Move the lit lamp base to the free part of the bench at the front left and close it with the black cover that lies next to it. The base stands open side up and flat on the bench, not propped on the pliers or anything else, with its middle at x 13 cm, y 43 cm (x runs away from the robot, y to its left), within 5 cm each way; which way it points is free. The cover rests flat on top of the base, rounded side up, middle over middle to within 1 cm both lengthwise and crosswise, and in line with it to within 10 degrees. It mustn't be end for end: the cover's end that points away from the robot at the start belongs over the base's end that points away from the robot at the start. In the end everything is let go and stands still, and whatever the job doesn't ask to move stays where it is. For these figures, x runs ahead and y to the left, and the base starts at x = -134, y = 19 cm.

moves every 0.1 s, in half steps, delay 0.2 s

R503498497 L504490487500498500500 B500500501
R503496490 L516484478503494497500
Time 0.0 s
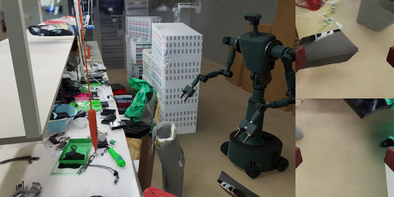C520 R592732871443580484475501597086e702670909 L674742678445581481467499594086e785670710 E500531

R507496485e493496523 L527470456504490495500
R511492480e491494529 L532458441504486495500
R514492477 L539446424506484494500
R516492471 L543438413506482494500
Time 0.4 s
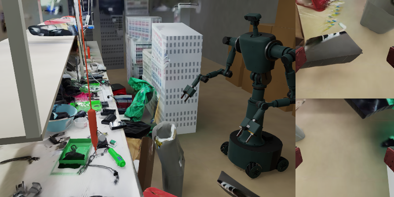C520 R593731868442580484475501597086e701670911 L677735670446582479462499592086e786669705 E500531

R520490464 L544438411504482493500
R521488461e503500497 L543436413504482493500
R522488457e503500497 L544436411506480494500
R524488457 L544436409506480494500
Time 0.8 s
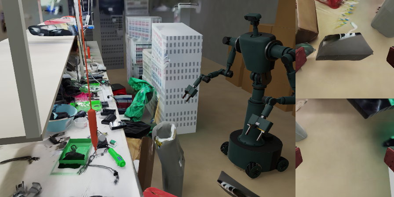C520 R596730863442580484475501597086e702670910 L685722653452584475451498587086e788667696 E500531

R524486457 L544436411506482494500
R524486457 L541436412506482494500
R524488457 L542434411504482493500
R524488457 L542434409504482493500
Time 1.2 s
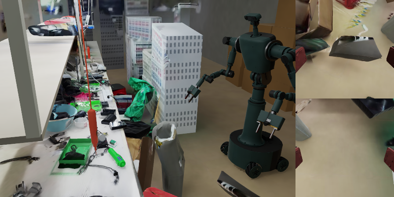C520 R602727853442580484475501597086e704670906 L695705630460587472438497578086e788662681 E500531

R523486455 L542434409506480494500
R523488455 L542432409506480494500
R524488457 L542432411506482494500
R524488459 L542434411506482494500
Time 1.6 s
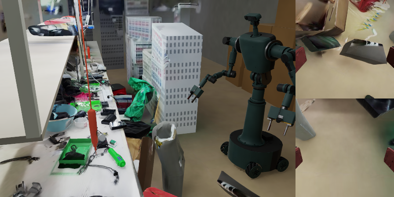C520 R607725844442580484475501597086e706671901 L704690609468590469427498568086e784654667 E500531

R520488464 L540434410506480496500
R517490468 L540432410506480496500
R515492473 L537440419506484494500
R512492477 L534448429506486496500
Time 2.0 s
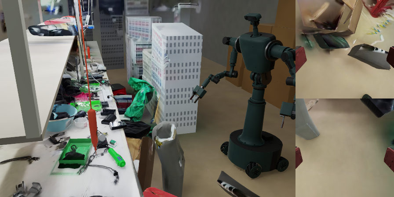C520 R611723836442580484474501597086e708671896 L713674589477592468418499557086e779644654 E500531

R507494484 L522464452503490497500
R506496489 L514480471503494497500
R504496495 L508494490
L503504503
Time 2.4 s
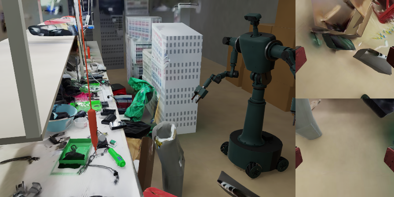C520 R614721832442580484474501597086e709671893 L719663575482593468413500549086e776633645 E500531

L503508505
L503508505
L501508504
L501508504
L501504504
hold
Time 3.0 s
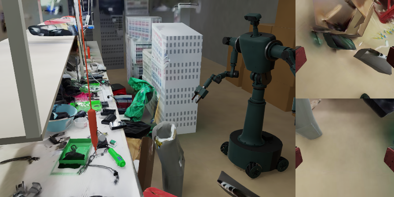C520 R614722831442580484474501597086e710671892 L720663574483593468412500548086e775631644 E500531

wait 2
B505500497
B510501494
B515501491
B518502489
B518502488
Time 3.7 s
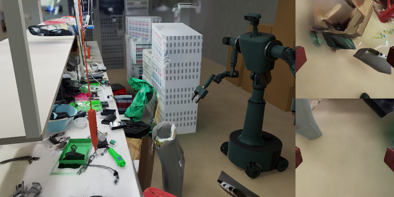C520 R613721831442580484475501597086e709671892 L718663574483593469413500549086e773631644 E500531

B518502488
B518502488
B518503488
B518503488
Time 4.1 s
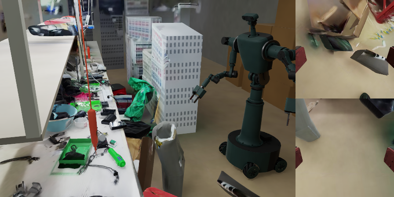C520 R610721833442580485477501597086e707671892 L709663573482593469414500551086e766631642 E500531

B518503488
B518503488
B518503488
B518503488
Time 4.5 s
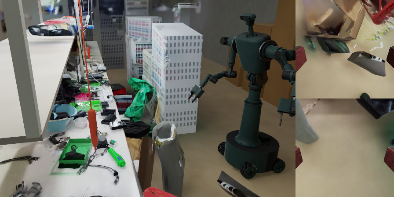C520 R605721835442580487479501598086e704671892 L697663573481593470415500553086e756631640 E500531

B518503488
B518503488
B518502488
B518502488
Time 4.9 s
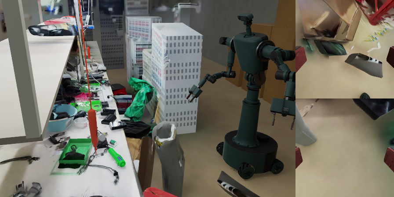C520 R602721837441580488482501598086e701671891 L688663573481593470416500555086e748631639 E500531

B518502488
B518502488
B519503488
B519503488
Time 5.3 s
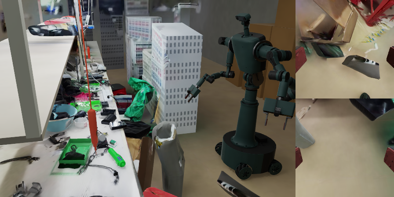C520 R597721840441580490484501599086e698671891 L676663573480593471418500557086e738631637 E500531

B519502488
B518502488
B518502488
B518502488
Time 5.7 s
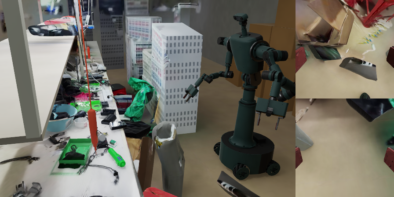C520 R594721842441580491486501599086e696671891 L667663573479593471419500559086e731631636 E500531

B518502488
B518502488
B518502488
B518502488
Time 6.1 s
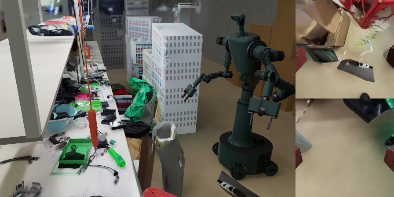C520 R589721844441580493489501599086e693671890 L655663574479593472421500561086e721631635 E500531

B518501488
B518501488
B518501488
B518501488
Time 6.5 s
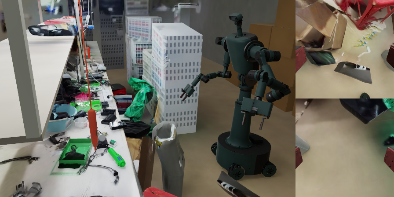C520 R586721846440580494492501600086e690671890 L645663575478593472422500563086e712631634 E500531

B519501488
B519501488
B519501488
B519500487
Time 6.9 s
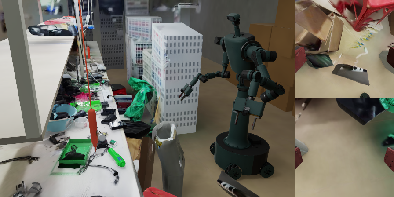C520 R582721849440580496494501600086e688671890 L636663576477593473424500565086e704631633 E500531

B518500488
B518500488
B518501488
B518501488
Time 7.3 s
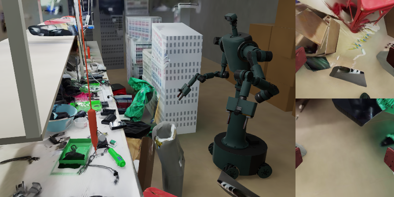C520 R578721852440580497497501600086e685671890 L624663577477593473425500567086e693631633 E500531

B518501488
B518501488
B519501488
B519501488
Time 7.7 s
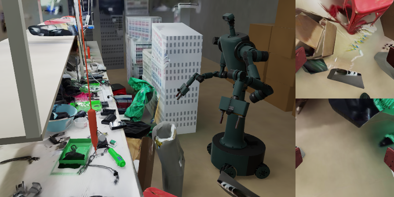C520 R575721854440580499499501600086e683671890 L615663579476593474427500568086e686631633 E500531

B519501488
B519501488
B518501488
B518501488
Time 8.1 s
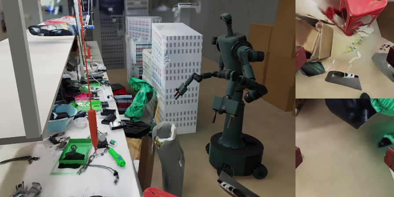C520 R571721857440580500502501600086e680671890 L603663581475593474429500570086e676631633 E500531

B518501488
B518500488
B519500488
B519500488
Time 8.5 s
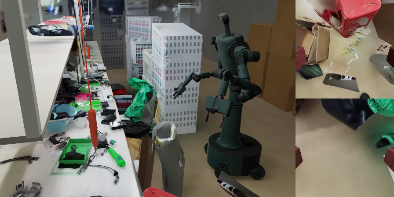C520 R568721860440580502504501600086e677671890 L593663583475593475431500572086e667631634 E500531

B519501488
B518501488
B518501488
B518501488
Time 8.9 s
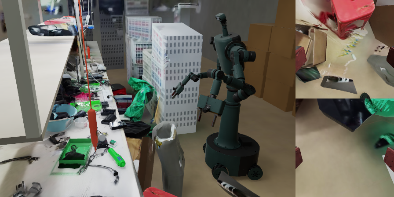C520 R564721863440580503506501600086e674671891 L583663586474593476432500574086e658631634 E500531

B518501487
B519501487
B519501488
B519501488
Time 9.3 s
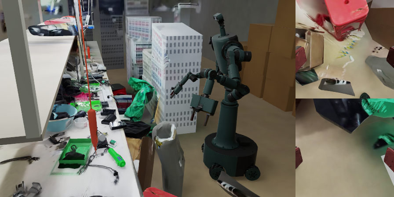C520 R561721866440580505509501600086e672671891 L573663588473593476434500575086e649631635 E500531

B519501488
B518501488
B518501488
B518501488
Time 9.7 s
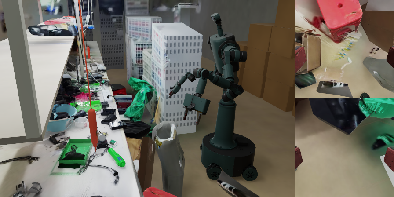C520 R558721869441580506511501599086e669671892 L563663591473593477436500577086e640631636 E500531

B518501488
B519501488
B519501488
B519501488
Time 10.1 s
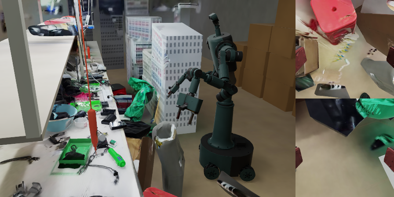C520 R555721873441580508514501599086e666671892 L553663594472593478438500578086e631631637 E500531

B519501488
B518501488
B518501488
B518501487
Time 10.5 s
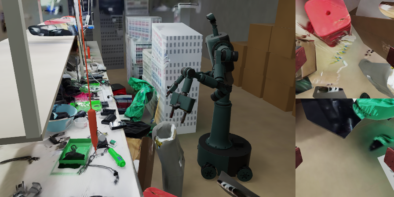C520 R551721876441580509516501599086e664671893 L543663598472593478440500580086e622631639 E500531

B518500488
B519500488
B519501488
B519501488
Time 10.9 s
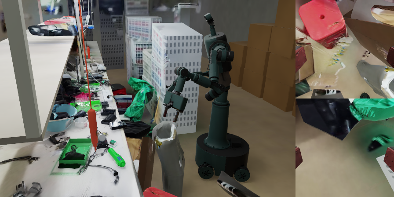C520 R549721879441580511519501598086e661671893 L533663602471593479442500581086e613631641 E500531

B519501488
B519501488
B518501488
B518501487
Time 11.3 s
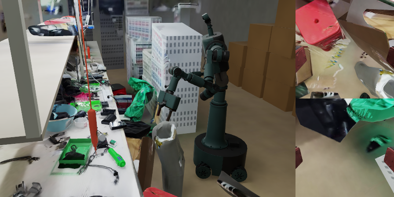C520 R546721883441580512521501598086e659671894 L523663606471593480444500583086e604631643 E500531

B518501488
B519501488
B519501488
B519501488
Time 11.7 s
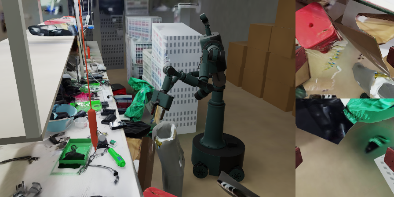C520 R543721886442580513523501597086e656671895 L514663610470593481446500584086e596631645 E500531

B519501488
B519501487
B519501488
B518501488
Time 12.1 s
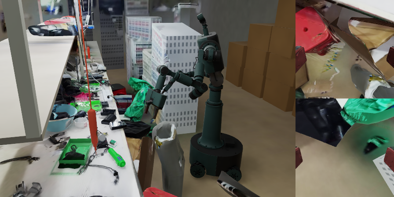C520 R540721890442580515526501597086e653671896 L504663614470593481448500585086e587631647 E500531

B518501488
B518501488
B519501488
B519501488
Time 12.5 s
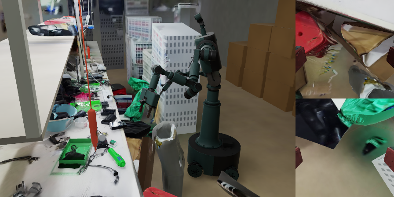C520 R537721894442580516528501596086e651671896 L495663619469593482450500587086e578631650 E500531

B519501488
B519501488
B519501487
B519501488
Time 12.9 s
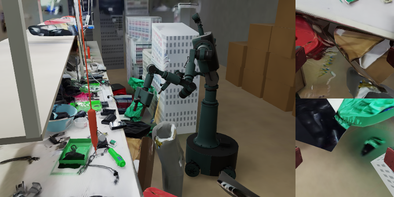C520 R535721897443580517530501595086e649671897 L486663623469593483452500588086e571631652 E500531

B518501488
B518501488
B518501488
B519501488
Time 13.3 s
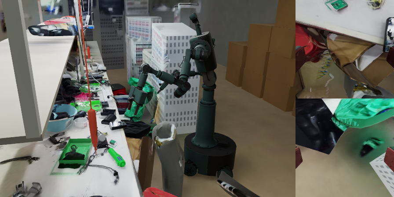C520 R532721901443580519533501594086e646671898 L476663629468593484455500589086e561631656 E500531

B519501488
B519501487
B519501488
B518501488
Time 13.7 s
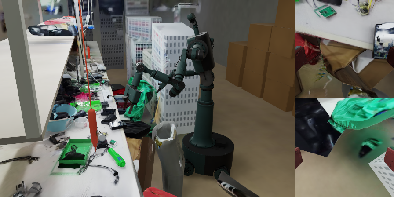C520 R530721905444580520535501594086e643671900 L467663634468593484457500590086e553631659 E500531

B518501488
B518501488
B519501488
B519501488
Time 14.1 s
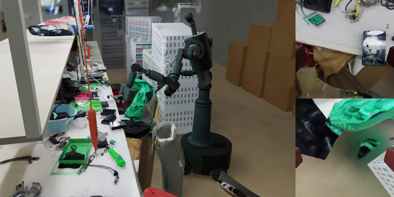C520 R528721909444580522538501593086e641671901 L458663640468593485459500591086e544631663 E500531

B514501491
B509501494
hold
hold
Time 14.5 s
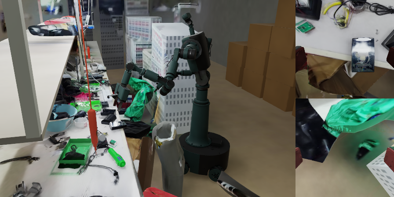C520 R526721912445580523539501592086e639671902 L451663645467593486461500592086e537631666 E500531

hold
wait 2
L500514511
L502526523
L503548544500498500500
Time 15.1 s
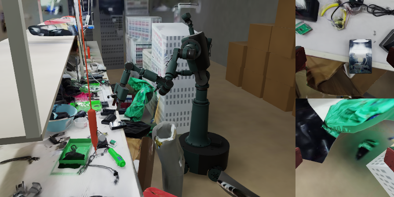C520 R526721913445580523540501592086e639671902 L449663646467593486462500592086e536632667 E500531

L505566560500496500500
L504572550
L502572533
L502560518
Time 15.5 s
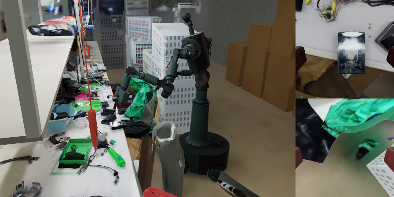C520 R526721913445580523540501592086e639671902 L449674656467593486460500592086e539639670 E500531

L502546506
L502522499
L499504498
hold
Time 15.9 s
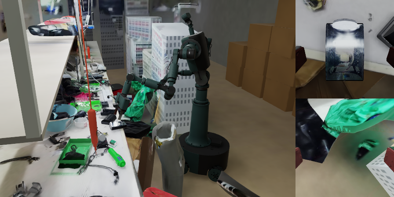C520 R526721913445580523540501592086e639671902 L449685659467593486460500592086e541644674 E500531

hold
L495518498
L488534496
L491554499
L497568499
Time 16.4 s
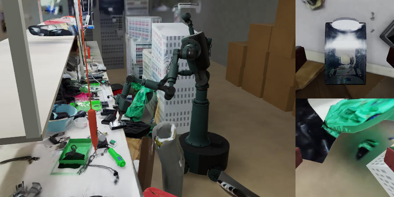C520 R526721913445580523540501592086e639671902 L449689659468594486460500592086e542645674 E500531

L500554500
L500536500
L500516500500500500470
L500504500500500500470
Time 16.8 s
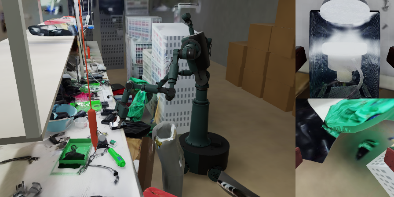C520 R526721913445580523540501592086e639671902 L448700659467594486460500591086e543648677 E500531

L500500500500500500484
L500500500500500500489
L500500500500500500489
L500500500500500500489
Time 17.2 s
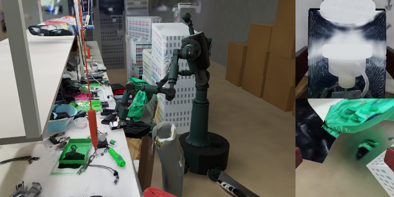C520 R526721913445580523540501592086e639671902 L448701658467593486460500591069e543648677 E500531

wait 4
L500480500
L500462500
L501454491
L502452482
L501468478500484500490
L502484478500470500490
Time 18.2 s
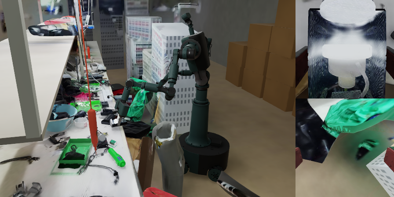C520 R526721913445580523540501592086e639671902 L448694657468594486460500592069e542646675 E500531

L503492469501460502490
L504496460501452502490
L506496453500448500490
L505496449500446500490
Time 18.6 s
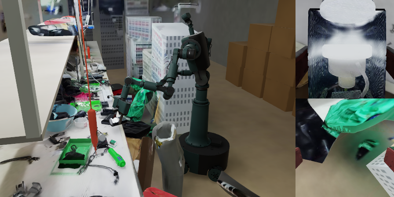C520 R526721913445580523540501592086e639671902 L449691652471593480442499581069e540645676 E500531

L505500449500446500490
L507500449498446501490
L505500462500454500490
L501504474500460500490
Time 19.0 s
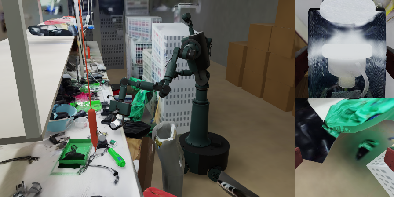C520 R526721913445580523540501592086e639671902 L451691639483594469411499546069e532643679 E500531

L500514477500474500490
L502526476500490500490
L501538485
L499544496
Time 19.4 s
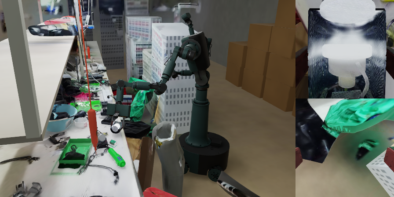C520 R526721913445580523540501592086e639671902 L452694633492594466403499523069e527640681 E500531

L500532500
L500522500
L500510500
hold
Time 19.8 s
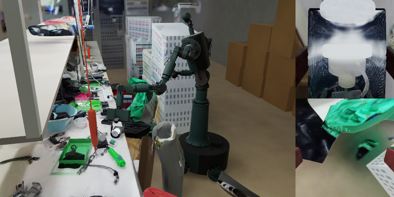C520 R526721913445580523540501592086e639671902 L452701632492594466402499522069e527641681 E500531

hold
hold
L500500500500498500519
L500500500500498500519
L498500501500500500508
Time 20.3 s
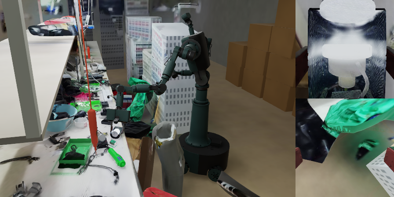C520 R526721913445580523540501592086e639671902 L451701632491594466402499521073e527641682 E500531

hold
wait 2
L500482500
L500464500
L498438501
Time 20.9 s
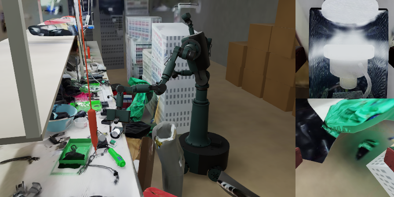C520 R526721913445580523540501592086e639671902 L452702631492594466402499521086e527641682 E500531

L499416503
L494420517
L487434533
L480460561500504500500
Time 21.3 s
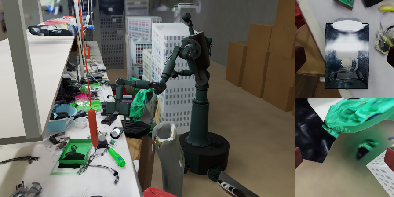C520 R526721913445580523540501592086e639671902 L452687632492594466402499521086e525638680 E500531

L471480583500506500500
L468492597500506500500
L466496604500506500500
L466500604502506499500
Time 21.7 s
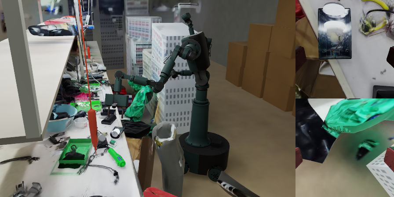C520 R526721913445580523540501592086e639671902 L447679646491594466403499523086e521638684 E500531

L463500607501506502500
L464498605501506502500
L465498607502506499500
L468498597500506500500
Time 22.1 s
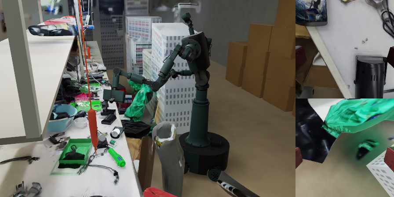C520 R526721913445580523540501592086e639671902 L441679666490594466404499526086e516640693 E500531

L470502592500506500500
L479520563
L486534537
L496540517
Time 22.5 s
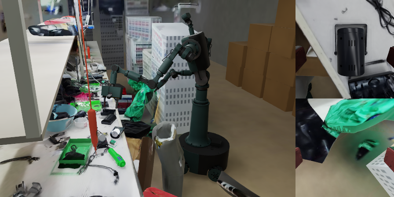C520 R526721913445580523540501592086e639671902 L433680689488594467405499531086e510640705 E500531

L499540503
L500524500
L500506500
hold
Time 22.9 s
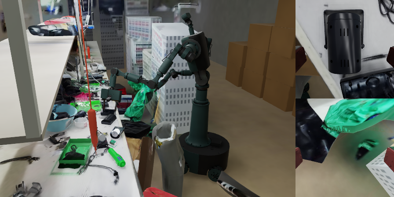C520 R526721914445580523540501592086e639671902 L432687693488594467405499531086e510641708 E500531

hold
L501510508500500500495
L503520514500500500495
L504540516
L503558514500498500500
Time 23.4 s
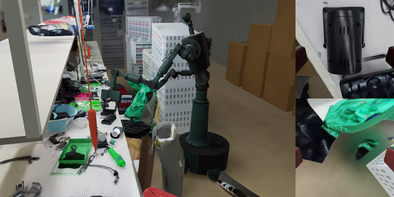C520 R526721914445580523540501592086e639671902 L432689694488594467405499531083e511642709 E500531

L505556507
L503550501
L500536500
L500524500
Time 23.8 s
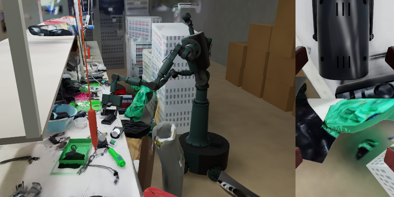C520 R526721914445580523540501592086e639671902 L432699696488594468405499531083e512645711 E500531

L500512500500500500474
L502502499500500500474
L500500500500500500488
L500500500500500500490
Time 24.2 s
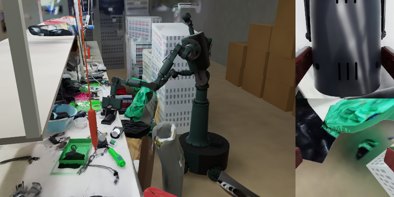C520 R526721914445580523540501592086e639671902 L432704696489594467405499530069e513646711 E500531

L500500500500500500490
L500500500500500500490
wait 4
L500484500
L500466500
L501442497
L501424497
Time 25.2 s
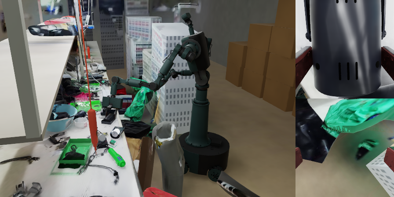C520 R526721914445580523540501592086e639671902 L433703697489594467405499530067e513646711 E500531

L504430483
L510440469
L521462441500496500490
L530480420498494501490
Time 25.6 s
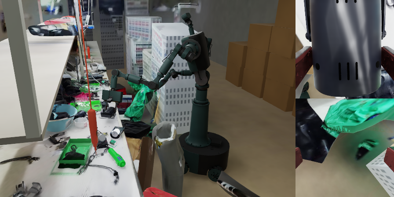C520 R526721914445580523540501592086e639671902 L434688694488594468405499531067e512643709 E500531

L536492408497494499490
L539500400
L539500400500496500490
L539500400500494500490
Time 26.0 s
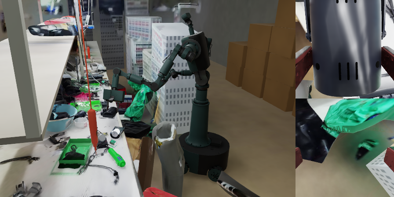C520 R526721914445580523540501591086e639671902 L440684677490594467404499528067e516643700 E500531

L539500400500494500490
L538500401500494500490
L535502410
L530502420498496501490
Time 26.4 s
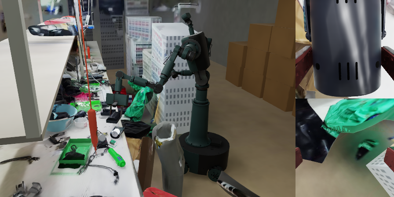C520 R526721914445580523540501592086e639671902 L448684656491594466403499524067e522644690 E500531

L519514453
L509524479
L504514492
L501504497
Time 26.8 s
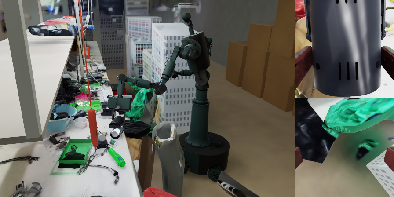C520 R526721913445580523540501592086e639671902 L453685642491593465402499521067e526643684 E500531

hold
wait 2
L498514501502500499490
L498528501
L501532502
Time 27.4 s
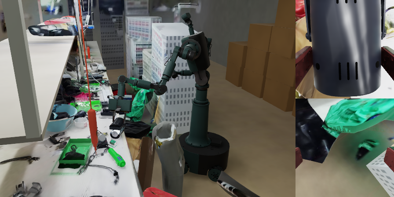C520 R526721913445580523540501592086e639671902 L454687641492593465402499521067e527643684 E500531

L501530502
L500524500
L502518499
L502510499
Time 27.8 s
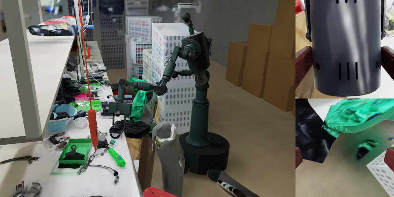C520 R526721913445580523540501592086e639671902 L454693641492594466402499522067e528645685 E500531

hold
hold
hold
L500500500500498500520
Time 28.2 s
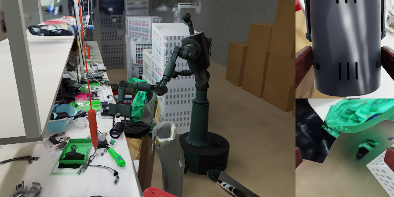C520 R526721913445580523540501592086e639671902 L454696641492594466402499522067e528645685 E500531

L500500500500498500520
L498500501500500500509
hold
hold
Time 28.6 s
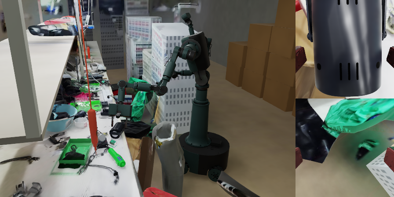C520 R526721913445580523540501592086e639671902 L454696641492594466402499521086e528645685 E500531

hold
L500486500
L500472500
L500450500
L500432500
L498428501
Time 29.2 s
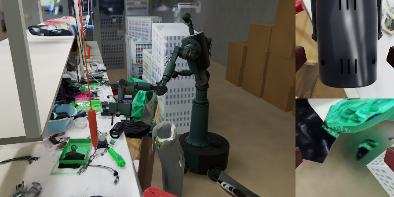C520 R526721913445580523540501592086e639671902 L454693641492594466402500521086e528645685 E500531

L497428499
L499446498
L500464500
L498482501
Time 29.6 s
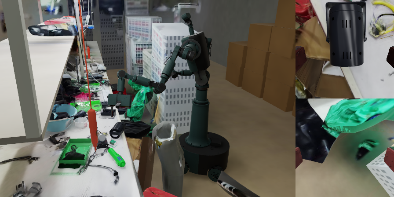C520 R526721913445580523540501592086e639671902 L454678641493594466402500521086e525640683 E500531

hold
hold
hold
hold
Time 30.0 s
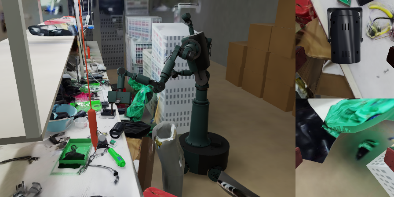C520 R526721913445580523540501592086e639671902 L454673641492594466402499521086e524639682 E500531

hold
hold
hold
hold
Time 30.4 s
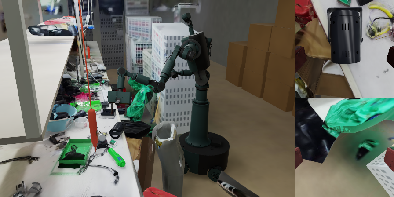C520 R526721913445580523540501592086e639671902 L454673641492594466402499521086e523638682 E500531

hold
hold
hold
hold
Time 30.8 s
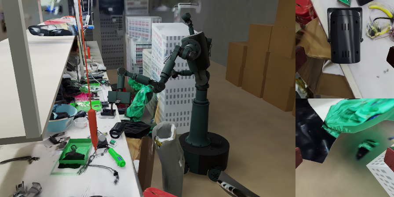C520 R526721913445580523540501592086e639671902 L454673641492594466402499521086e523638682 E500531

hold
hold
hold
hold
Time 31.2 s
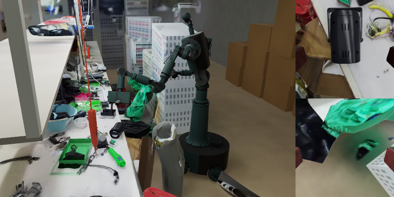C520 R526721913445580523540501592086e639671902 L454673641492594466402499521086e523638682 E500531

done
